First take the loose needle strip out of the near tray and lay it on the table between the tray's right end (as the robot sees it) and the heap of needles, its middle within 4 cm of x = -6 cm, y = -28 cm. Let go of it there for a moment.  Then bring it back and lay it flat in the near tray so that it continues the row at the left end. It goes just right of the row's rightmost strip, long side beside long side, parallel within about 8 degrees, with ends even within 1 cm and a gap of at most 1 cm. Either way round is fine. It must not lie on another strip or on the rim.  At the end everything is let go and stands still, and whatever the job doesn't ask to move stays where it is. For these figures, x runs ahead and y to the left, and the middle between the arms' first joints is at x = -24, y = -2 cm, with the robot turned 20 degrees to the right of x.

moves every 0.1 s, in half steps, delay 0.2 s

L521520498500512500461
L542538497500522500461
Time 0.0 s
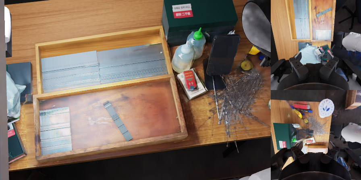C568 R572670347503600499518498402085e588585231 L424666331498600503513504401085e440586211

L556552496500524500464
L552550497500526500473
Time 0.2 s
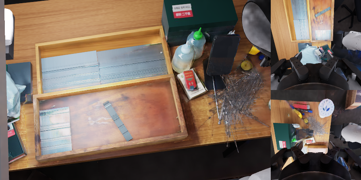C568 R572670347503600499518498402085e588585231 L428670331498600503504503400073e439586211

L541538499500522498482
L543540499498520498491
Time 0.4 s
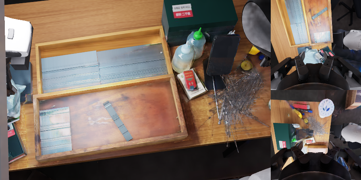C568 R572670347503600499518498402085e588585231 L433675330498600503494503400054e437586211

L547544498498524500500
L545542499500522500500
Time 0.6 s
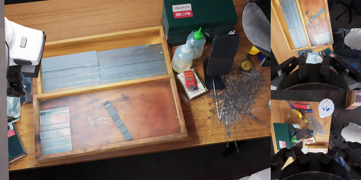C568 R572670347503600499518498402085e588585231 L437679330499600503487503401046e436585212

L545542499500520498500
L546542497500524498500
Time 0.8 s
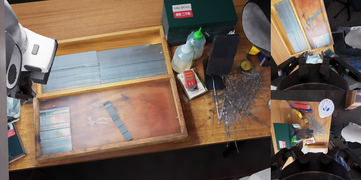C568 R572670347503600499518498402085e588585231 L443684330499600503478502403046e435585214

L544542497500522500500
L545542499500520500500
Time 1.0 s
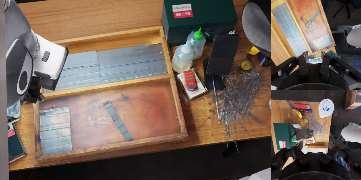C568 R572670347503600499518498402085e588585231 L447688329500600503469502405046e434584216

L546544497498524500500
L546540497498522500500
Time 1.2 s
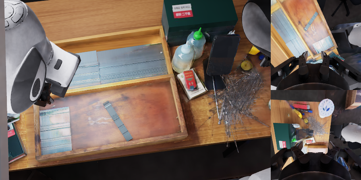C568 R572670347503600499518498402085e588585231 L452692329499600503462502408046e433582220

L547542498500520500500
L547542500500524498500
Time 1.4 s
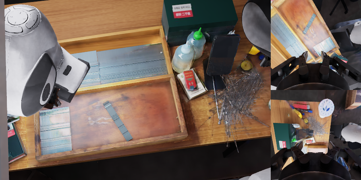C568 R572670347503600499518498402085e588585231 L457697328499600502453501412046e433581224

L544542497498520498500
L543544499498520500500
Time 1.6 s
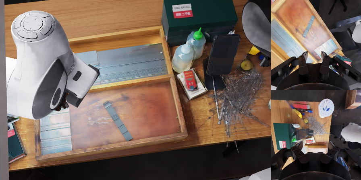C568 R572670347503600499518498402085e588585231 L462701328500600502445502416046e433580228

L547542500500526500500
L547540498500522500500
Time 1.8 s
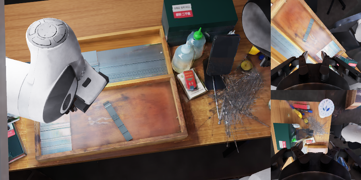C568 R572670347503600499518498402085e588585231 L466705328500600501439501421046e434579234

L546542497500520500500
L541538500500522500500
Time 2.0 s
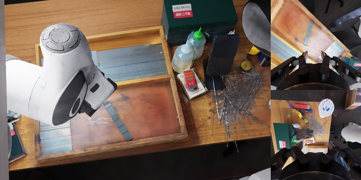C568 R572670347503600499518498402085e588585231 L471710327500600501432501427046e436578239

L543538499498520500500
L524524501498510500500
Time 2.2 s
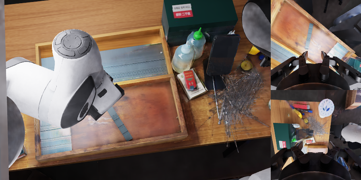C568 R572670347503600499518498402085e588585231 L476714327500600501426501433046e438578245

L516516501500508500500
L518516500502510500500
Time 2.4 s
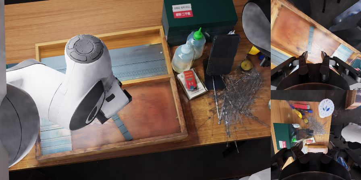C568 R572670347503600499518498402085e588585231 L479718327500600500423500436046e439578249

L523522497500510500500
L518520500500508500500
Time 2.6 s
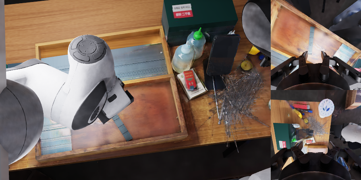C568 R572670347503600499518498402085e588585231 L480719327500600501420501439046e441578251

L512510502500506500500
L510508502500506500500
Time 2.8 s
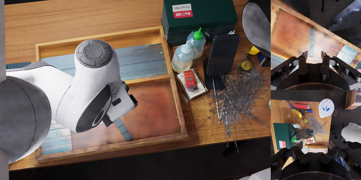C568 R572670347503600499518498402085e588585231 L482721326500600501419501442046e442578253

L512510501500506500500
L512512501500506500500
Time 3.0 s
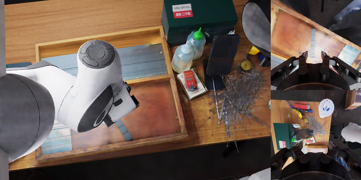C568 R572670347503600499518498402085e588585231 L483721326500600501417501444046e442578255

L513512499
L508508500500504500500
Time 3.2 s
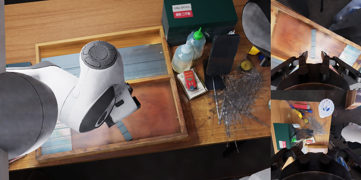C568 R572670347503600499518498402085e588585231 L485723326500600501416501446046e443578256

L503504503
hold
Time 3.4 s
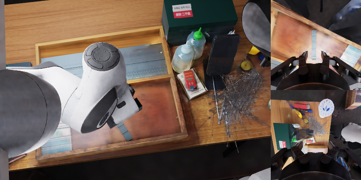C568 R572670347503600499518498402085e588585231 L486724326500600501415501447046e444579257

hold
hold
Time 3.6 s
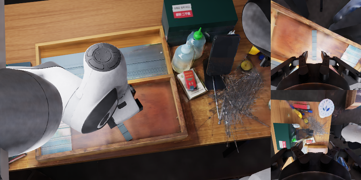C568 R572670347503600499518498402085e588585231 L486724326500600501415501447046e444579258

L502506500
L504510499
L504510499
L507510497
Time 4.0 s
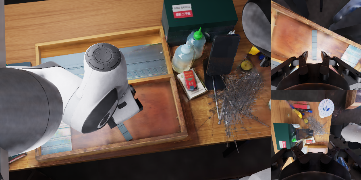C568 R572670347503600499518498402085e588585231 L486725326500600501415501447046e444579259

L507510497
L507510497
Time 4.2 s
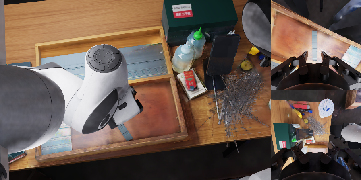C568 R572670347503600499518498402085e588585231 L486725326500600501415501447046e445579260

L506510499
L507512497
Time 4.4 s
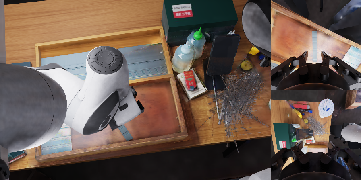C568 R572670347503600499518498402085e588585231 L487727326500600501415501447046e445579261

L507510497
L505510497
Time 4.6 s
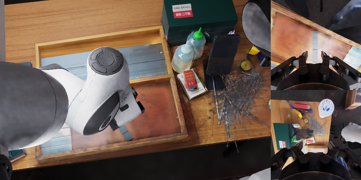C568 R572670347503600499518498402085e588585231 L487728326500600501415501447046e446580262

L504510499
L504510499
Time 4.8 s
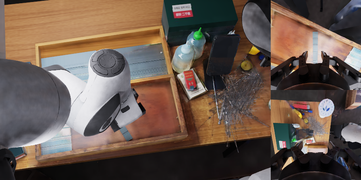C568 R572670347503600499518498402085e588585231 L488729325500600501415501447046e446580263

L504512499
L504512499
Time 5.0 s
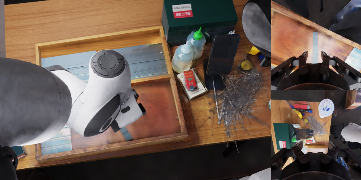C568 R572670347503600499518498402085e588585231 L488730325500600501415501447046e447580264

L504510499
L504512499
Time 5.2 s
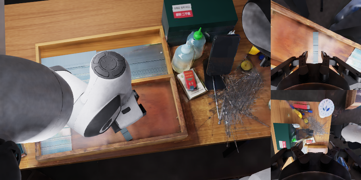C568 R572670347503600499518498402085e588585231 L488731325500600501415501447046e447581266

L502512500
L502510500
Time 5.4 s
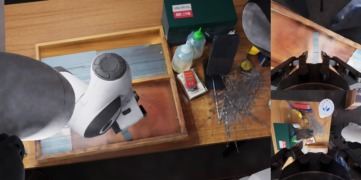C568 R572670347503600499518498402085e588585231 L488732325500600501415501447046e448581267

L500508502
L500506502
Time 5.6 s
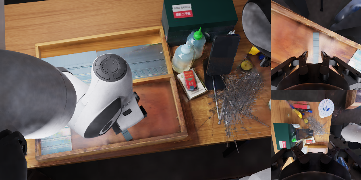C568 R572670347503600499518498402085e588585231 L489733325500600501415501447046e448581268

L500508500
L500510500
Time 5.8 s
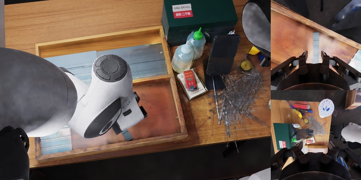C568 R572670347503600499518498402085e588585231 L488734325500600501415501447046e448582269

L500510502
L500510502
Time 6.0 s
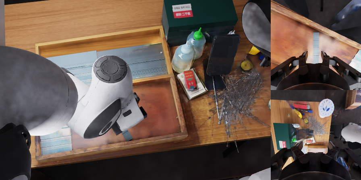C568 R572670347503600499518498402085e588585231 L488735325500600501415501447046e449582270

L502510500
L500500500
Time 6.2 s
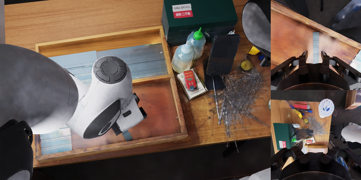C568 R572670347503600499518498402085e588585231 L488736325500600501415501447046e449582271

hold
hold
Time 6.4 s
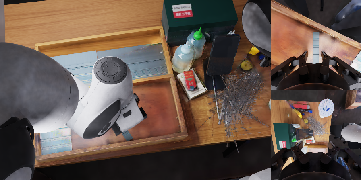C568 R572670347503600499518498402085e588585231 L488736325500600501415501447046e449582271

hold
L500498500500500500492
L500494500500500500492
L500494500500500500460
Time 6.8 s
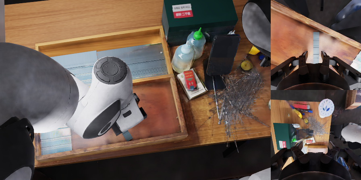C568 R572670347503600499518498402085e588585231 L488736325500600501415501447044e449582271

L500498498500500500463
L500500498500500500465
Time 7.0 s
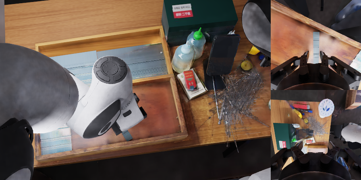C568 R572670347503600499518498402085e588585231 L488735325500600501415501447035e449582271

L500500498500500500475
L500500498500500500481
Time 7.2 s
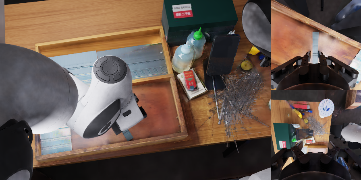C568 R572670347503600499518498402085e588585231 L488735325500600501415501447019e449582270

L500500498500500500481
L500500498500500500481
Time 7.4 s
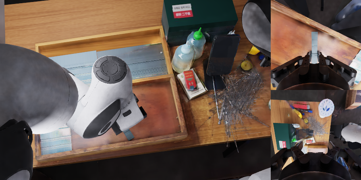C568 R572670347503600499518498402085e588585231 L488735325500600501415501447019e449582270

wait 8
L502472500
L504442501
L536428502500508500490
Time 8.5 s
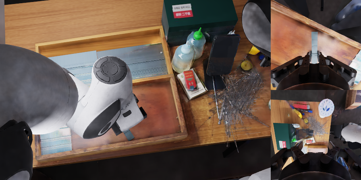C568 R572670347503600499518498402085e588585231 L489734325500600501415501447019e448581267

L567440500498514502490
L586478500498514502490
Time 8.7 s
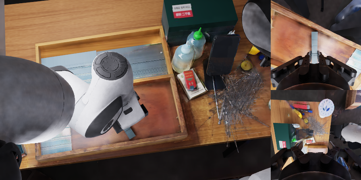C568 R572670347503600499518498402085e588585231 L491725325500600502414501449019e447580262

L577496504498512500490
L564506507500514500490
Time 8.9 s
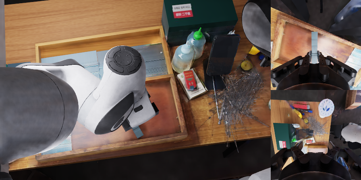C568 R572670347503600499518498402085e588585231 L501722324500600501411500454019e447580260

L566500506500514500490
L573496505500514500490
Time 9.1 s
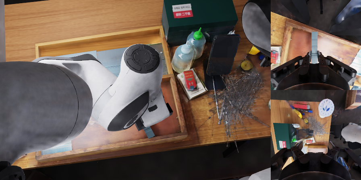C568 R572670347503600499518498402085e588585231 L507723324500600500409501459019e450581263

L571498505500514502490
L568502506500514502490
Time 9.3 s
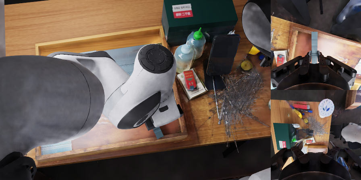C568 R572670347503600499518498402085e588585231 L515722324501600500407501464019e452582266

L568500506500514502490
L568498506500514500490
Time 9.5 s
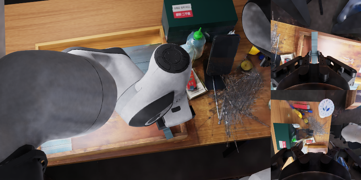C568 R572670347503600499518498402085e588585231 L523723324500600500405500469019e455583270

L568498506502514500490
L570500507502514502490
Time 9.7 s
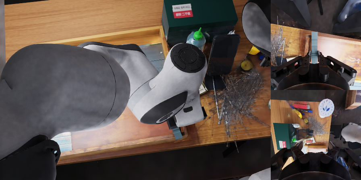C568 R572670347503600499518498402085e588585231 L530723324501600500403501474019e458585273

L568502506500514502490
L568510508500510502490
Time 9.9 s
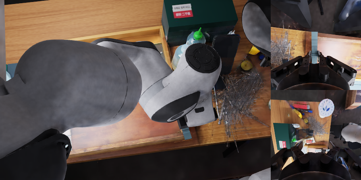C568 R572670347503600499518498402085e588585231 L537723324500600501402501480019e461587275

L563518509500508500490
L558522508502506500490
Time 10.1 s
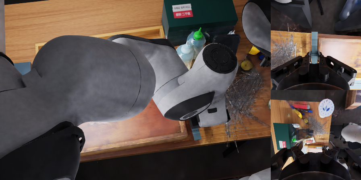C568 R572670347503600499518498402085e588585231 L545723324500600500401500484019e464590279

L535512509
L510518508
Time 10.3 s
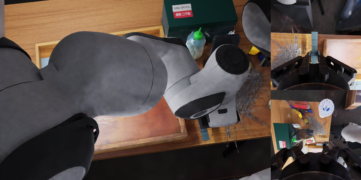C568 R572670347503600499518498402085e588585231 L551726324501600500401501486019e467592281

L500528508
L503536507
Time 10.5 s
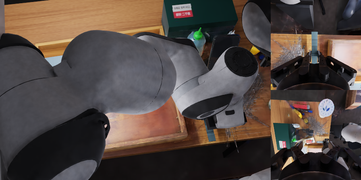C568 R572670347503600499518498402085e588585231 L553727324500600500401500486019e469594283

L507528508
L504516509
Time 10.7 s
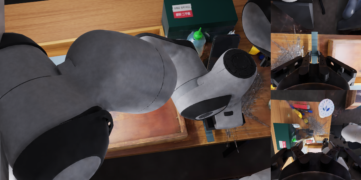C568 R572670347503600499518498402085e588585231 L553732324500600500401500486019e471596284

L502512509
L503514507
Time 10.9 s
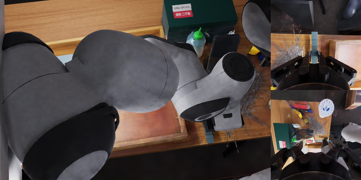C568 R572670347503600499518498402085e588585231 L553733324500600500401500486019e472597285

L503514507
L503514507
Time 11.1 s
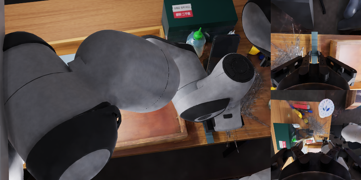C568 R572670347503600499518498402085e588585231 L554735324500600500401500486019e472598286

L503514507
L502508509
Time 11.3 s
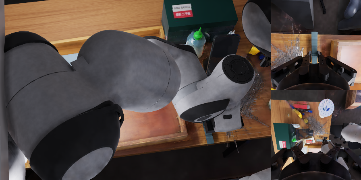C568 R572670347503600499518498402085e588585231 L554736324500600500401500486019e473599287

L500500508
L500498508
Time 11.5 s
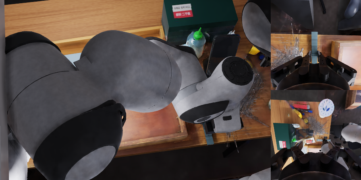C568 R572670347503600499518498402085e588585231 L554737324500600500401500486019e474599287

L499498506
L499500506
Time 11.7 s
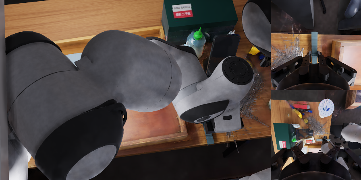C568 R572670347503600499518498402085e588585231 L554737324501600500401501486019e474599287

L499500506
L499500506
hold
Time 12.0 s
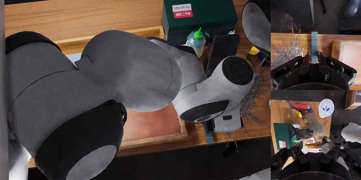C568 R572670347503600499518498402085e588585231 L554737325500600500401500486019e474599287

hold
hold
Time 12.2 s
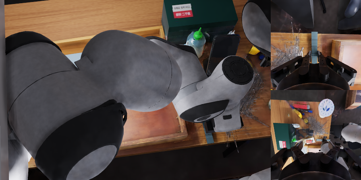C568 R572670347503600499518498402085e588585231 L554737325500600501401500486019e474599287

hold
L500506500
L500512500
L500512500
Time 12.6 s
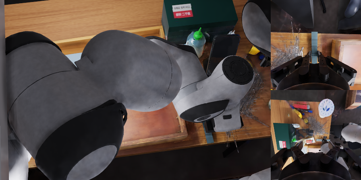C568 R572670347503600499518498402085e588585231 L554737325500600501401500486019e474599287

L502510500
L502510500
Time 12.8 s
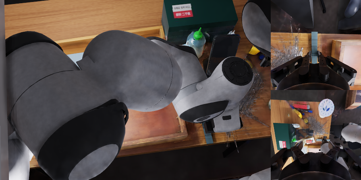C568 R572670347503600499518498402085e588585231 L554739325500600500401500486019e474600288

L502510500
L500512500
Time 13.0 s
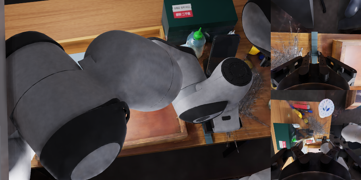C568 R572670347503600499518498402085e588585231 L554740325500600501401500486019e475601288

L500512502
L500508500
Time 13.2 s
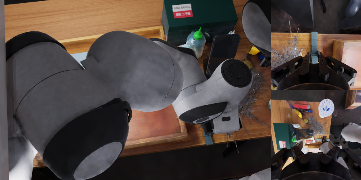C568 R572670347503600499518498402085e588585231 L554741325500600500401500486019e475601288

L502508500
L502506500
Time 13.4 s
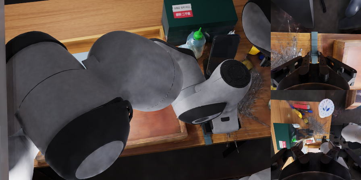C568 R572670347503600499518498402085e588585231 L554742325500600500401500486019e476602289

L502508500
L502510500
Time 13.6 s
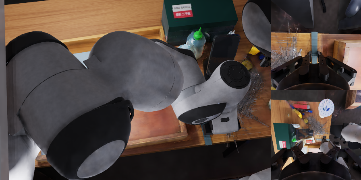C568 R572670347503600499518498402085e588585231 L554743325500600501401500486019e476602289

L502508502
L500500500
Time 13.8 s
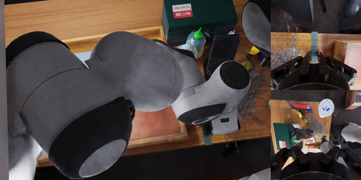C568 R572670347503600499518498402085e588585231 L554743325500600501401500486019e476602289

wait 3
L500500500500500500515
L500500500500500500515
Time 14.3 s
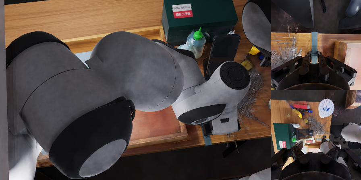C568 R572670347503600499518498402085e588585231 L554743325500600501401500486019e476603289

L500496500500500500527
L500492500500500500520
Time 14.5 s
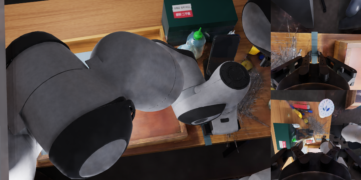C568 R572670347503600499518498402085e588585231 L554743325500600501401500486026e476603289

L500478500500500500512
L498468498
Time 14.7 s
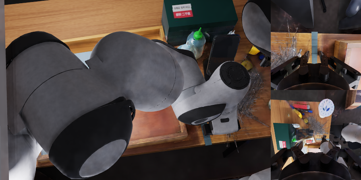C568 R572670347503600499518498402085e588585231 L554743325500600501401500486043e476602289

L499476496
L497492497
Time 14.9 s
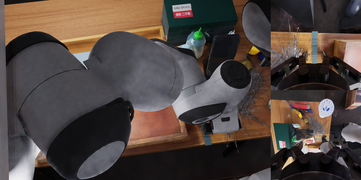C568 R572670347503600499518498402085e588585231 L554740325500600501401500486046e475601288

L498504498
hold
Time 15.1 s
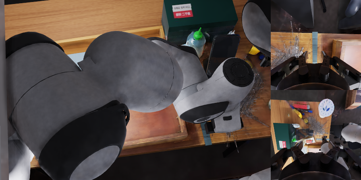C568 R572670347503600499518498402085e588585231 L554738325500600501401500486046e475600287

hold
hold
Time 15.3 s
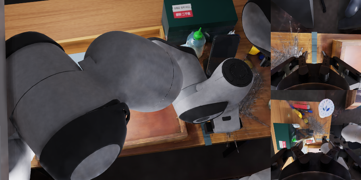C568 R572670347503600499518498402085e588585231 L554739325500600501401500486046e475600288

hold
hold
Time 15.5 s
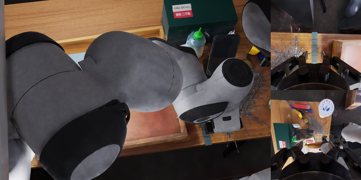C568 R572670347503600499518498402085e588585231 L554739325500600501401500486046e475600288

hold
L500508500
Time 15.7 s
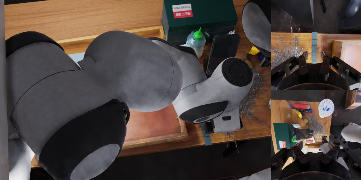C568 R572670347503600499518498402085e588585231 L554739325500600501401500486046e475600288

L498514500
L500520500
L502518502
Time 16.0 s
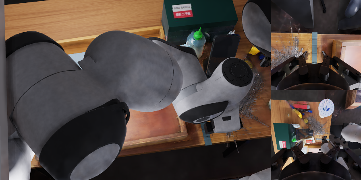C568 R572670347503600499518498402085e588585231 L554740325500600500401500486046e475601288

L501516504
L502514502
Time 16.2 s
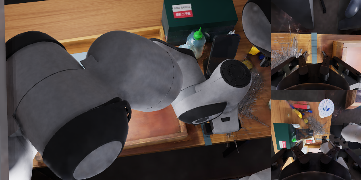C568 R572670347503600499518498402085e588585231 L554742325500600500401500486046e475601289

L502510502
L502504502
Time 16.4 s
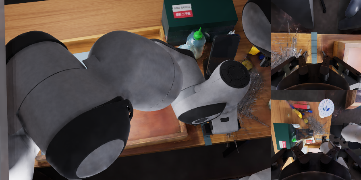C568 R572670347503600499518498402085e588585231 L554743325500600500401500486046e476602289

L502500502502500500460
L500500502502500500460
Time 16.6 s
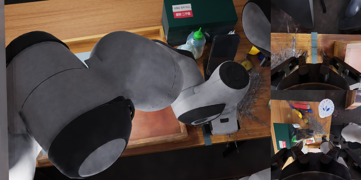C568 R572670347503600499518498402085e588585231 L554743325500600500401500486046e476603289

L500502500500500500460
L500500500500500500466
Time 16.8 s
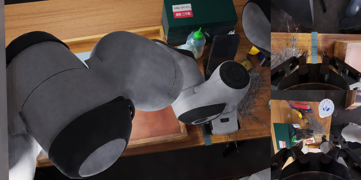C568 R572670347503600499518498402085e588585231 L554743325500600501401500486034e476603289

L500500502500500500475
L500502500500500500481
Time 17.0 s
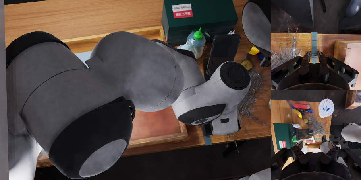C568 R572670347503600499518498402085e588585231 L554743325500600501401500486019e476603289

L500502500500500500481
L500500500500500500481
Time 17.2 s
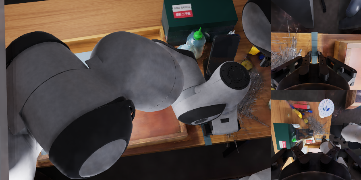C568 R572670347503600499518498402085e588585231 L554743325500600501401500486019e476602289

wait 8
L500468500
L500436500
L486400497
L473392494
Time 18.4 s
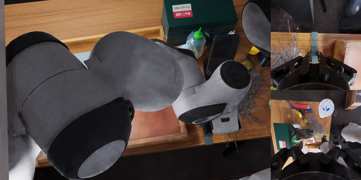C568 R572670347503600499518498402085e588585231 L554738325500600501401500486019e474599287

L448434495
L433476496
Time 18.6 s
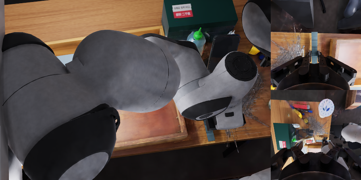C568 R572670347503600499518498402085e588585231 L552726325500600501401500486019e469594282

L427500495
L458496495
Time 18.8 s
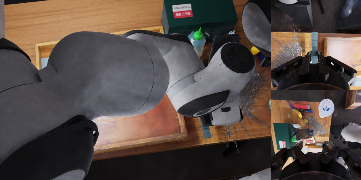C568 R572670347503600499518498402085e588585231 L545723325499600501401499486019e464590279

L458488495
L448496493
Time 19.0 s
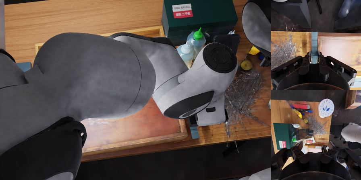C568 R572670347503600499518498402085e588585231 L539723325500600501401500486019e462588277

L425500496
L451498500
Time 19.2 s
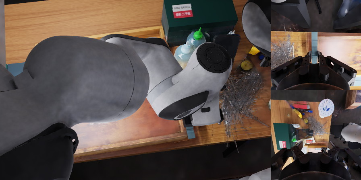C568 R572670347503600499518498402085e588585231 L534723325499600501401499486019e459586275

L456496495
L448498495
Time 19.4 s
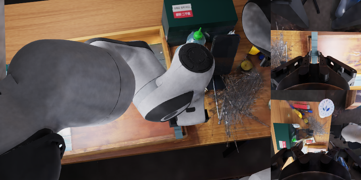C568 R572670347503600499518498402085e588585231 L527723325500600501401500486019e457585272

L425498498
L449496499
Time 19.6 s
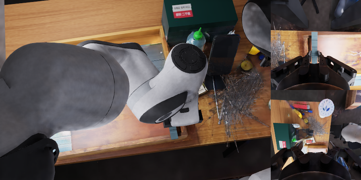C568 R572670347503600499518498402085e588585231 L522723324499600500401500486019e454583270

L456498495
L448500495
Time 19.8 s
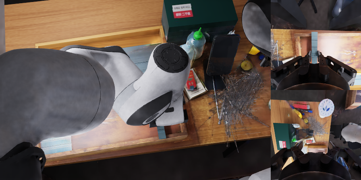C568 R572670347503600499518498402085e588585231 L515723325500600501401500486019e452582267

L425500498
L449498501
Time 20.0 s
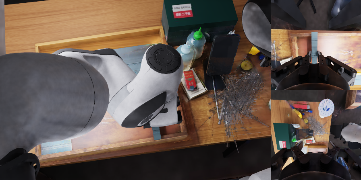C568 R572670347503600499518498402085e588585231 L510723324500600500401500486019e451581265

L458496497
L447498497
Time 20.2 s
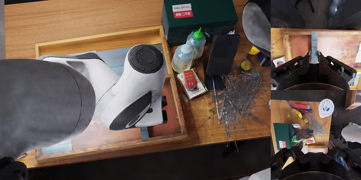C568 R572670347503600499518498402085e588585231 L503723324500600501401500486019e449580262

L423498498
L447498499
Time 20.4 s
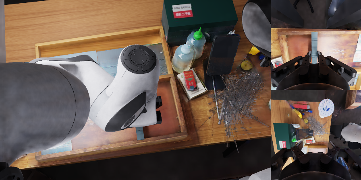C568 R572670347503600499518498402085e588585231 L499723324500600500401500486019e447579260

L458498497
L449500497
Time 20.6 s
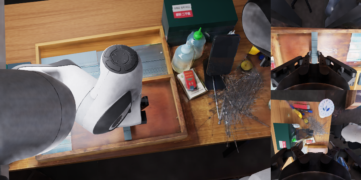C568 R572670347503600499518498402085e588585231 L491723324500600501401500486019e445579257

L425500498
L449498499
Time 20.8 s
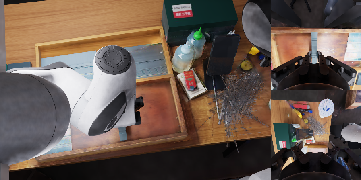C568 R572670347503600499518498402085e588585231 L487723324500600500401500486019e444578255

L455500499
L447502499
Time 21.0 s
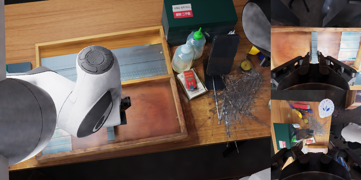C568 R572670347503600499518498402085e588585231 L479723324500600501401500486019e442578253

L427506499
L449502499
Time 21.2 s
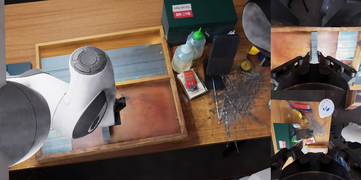C568 R572670347503600499518498402085e588585231 L475723324500600500401500486019e441578252

L467504499
L469504500
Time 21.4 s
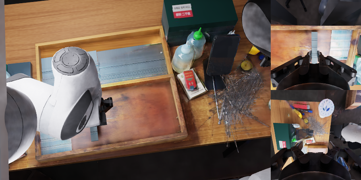C568 R572670347503600499518498402085e588585231 L468724324500600501401500486019e440578251

L461508500
L469506500
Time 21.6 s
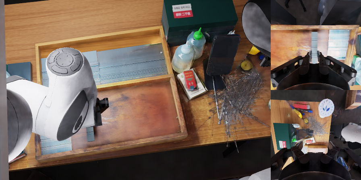C568 R572670347503600499518498402085e588585231 L465725324500600500401500486019e439578250

L480502500
L484502501
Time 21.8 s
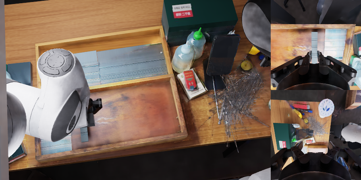C568 R572670347503600499518498402085e588585231 L462725323500600501401500486019e439578251

L482502500
L484502501
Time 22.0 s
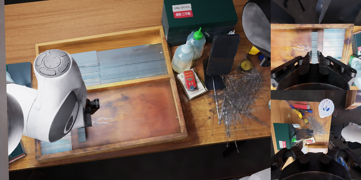C568 R572670347503600499518498402085e588585231 L460726323500600500401500486019e439578251

L485502501
L485502501
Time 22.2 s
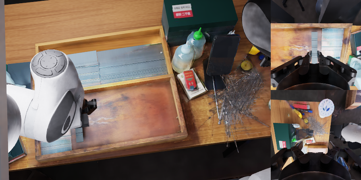C568 R572670347503600499518498402085e588585231 L459726323500600500401500486019e438578251

L488502499
L494500501
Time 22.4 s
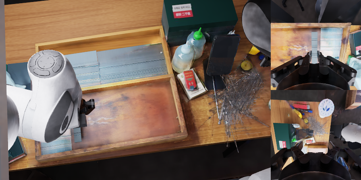C568 R572670347503600499518498402085e588585231 L457726323500600501401500486019e438578251

hold
hold
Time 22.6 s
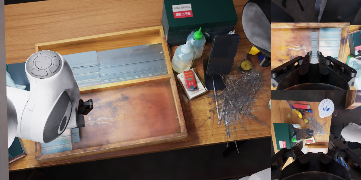C568 R572670347503600499518498402085e588585231 L457726323500600501401500486019e438578251

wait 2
L498504498500500502490
L499510494499498506490
L501512494499498506490
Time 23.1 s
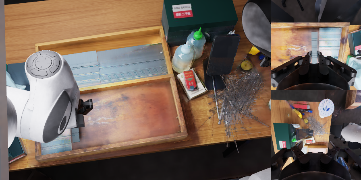C568 R572670347503600499518498402085e588585231 L457726323500600501401500487019e438578251

L503512495499500506490
L501510496501500506490
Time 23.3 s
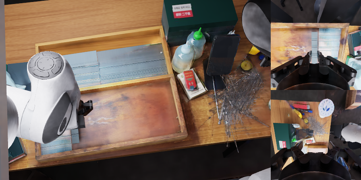C568 R572670347503600499518498402085e588585231 L457728322497600500401497486019e439578252

L499510496501500506490
L501512496499498506490
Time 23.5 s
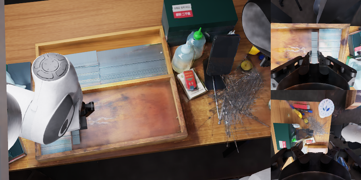C568 R572670347503600499518498402085e588585231 L457729322495600500401495486019e439578253

L499514494498498508490
L501510496499500506490
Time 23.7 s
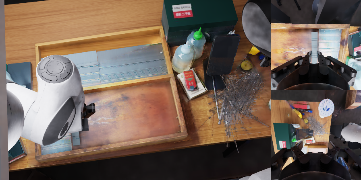C568 R572670347503600499518498402085e588585231 L457730321494600500401494486019e440578255

L503510497499500506490
L501512494499500506490
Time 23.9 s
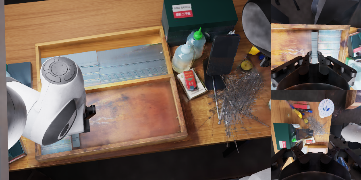C568 R572670347503600499518498402085e588585231 L457731321491600499401491486019e440578256

L501512494499500506490
L502508500
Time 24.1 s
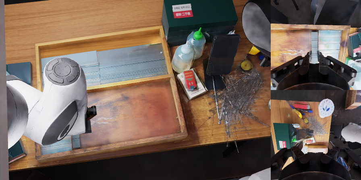C568 R572670347503600499518498402085e588585231 L457732320489599498402489486019e441578258

L500506502
L500508500
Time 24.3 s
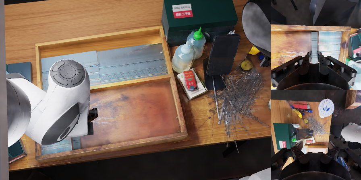C568 R572670347503600499518498402085e588585231 L457733320488599498402488486019e441579259

L502510500
L502508500
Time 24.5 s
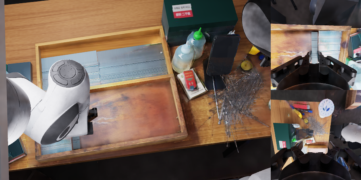C568 R572670347503600499518498402085e588585231 L457734320488599498402488486019e441579260

L502508500
L502508500
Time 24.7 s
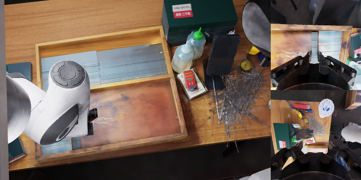C568 R572670347503600499518498402085e588585231 L457734320488599498402488486019e441579261

L500500500
hold
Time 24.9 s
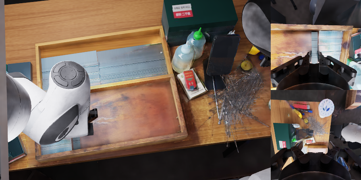C568 R572670347503600499518498402085e588585231 L457734320487599499402487486019e441579262

hold
hold
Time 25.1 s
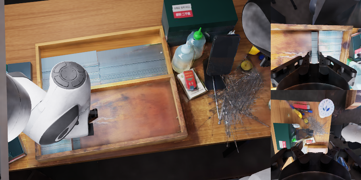C568 R572670347503600499518498402085e588585231 L457734320488599498402487486019e441579262

hold
L500500500500500500514
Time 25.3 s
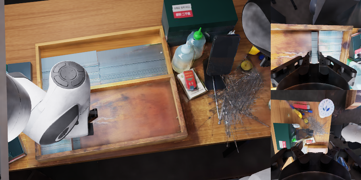C568 R572670347503600499518498402085e588585231 L457734320488599498402487486019e441579262

L500500500500500500513
L500496500500500500515
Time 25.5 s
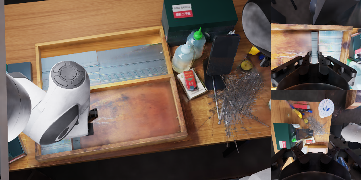C568 R572670347503600499518498402085e588585231 L457734320488599498402488486019e441579262

L500494500500500500509
L502466498501500494500
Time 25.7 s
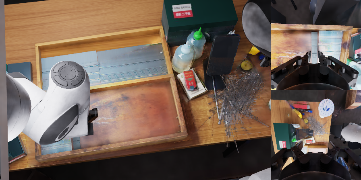C568 R572670347503600499518498402085e588585231 L456734320488599498402488486032e441579261

L503440497503502486500
L501404494504502482540
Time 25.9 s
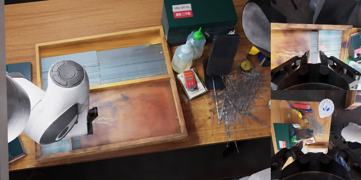C568 R572670347503600499518498402085e588585231 L456732321489599499402489486034e441578256

L498392491502500482540
L501432494498500489540
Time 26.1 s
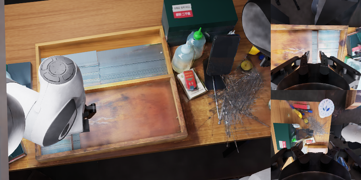C568 R572670347503600499518498402085e588585231 L456723321495600501401496486036e438578243

L503482495497500497540
L504516499498500502531
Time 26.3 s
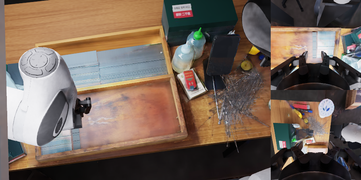C568 R572670347503600499518498402085e588585231 L456712320501600502401501486054e434579232

L503506503500500500522
L502496500500500500513
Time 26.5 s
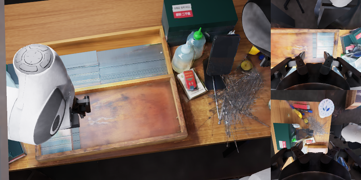C568 R572670347503600499518498402085e588585231 L456715320500600500401500486071e434579231

L500498498500500500505
hold
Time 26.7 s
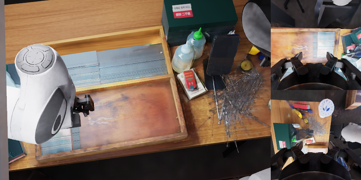C568 R572670347503600499518498402085e588585231 L456714320500600500401500486084e434579231

hold
hold
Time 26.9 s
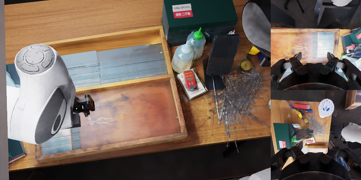C568 R572670347503600499518498402085e588585231 L456714320500600501401500486084e434579231

hold
hold
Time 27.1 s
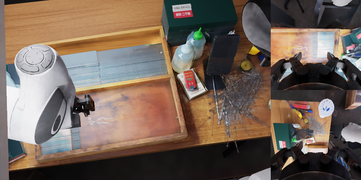C568 R572670347503600499518498402085e588585231 L456714320500600501401500486084e434579231

hold
hold
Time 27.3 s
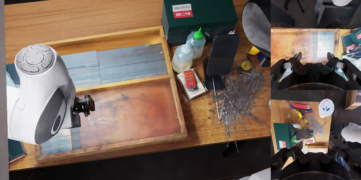C568 R572670347503600499518498402085e588585231 L456714320500600501401500486084e434579231

hold
hold
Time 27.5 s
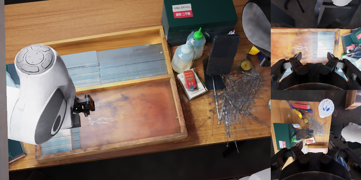C568 R572670347503600499518498402085e588585231 L456714320500600501401500486084e434579231

hold
hold
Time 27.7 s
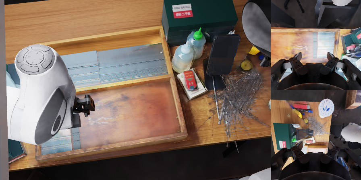C568 R572670347503600499518498402085e588585231 L456714320500600501401500486084e434579231

hold
hold
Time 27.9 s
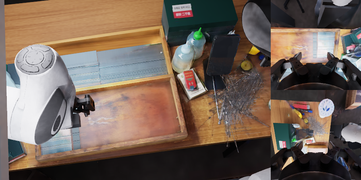C568 R572670347503600499518498402085e588585231 L456714320500600501401500486084e434579231

hold
hold
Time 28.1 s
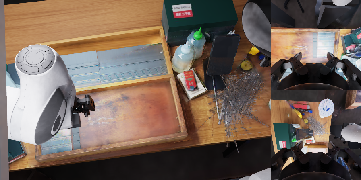C568 R572670347503600499518498402085e588585231 L456714320500600501401500486084e434579231

done
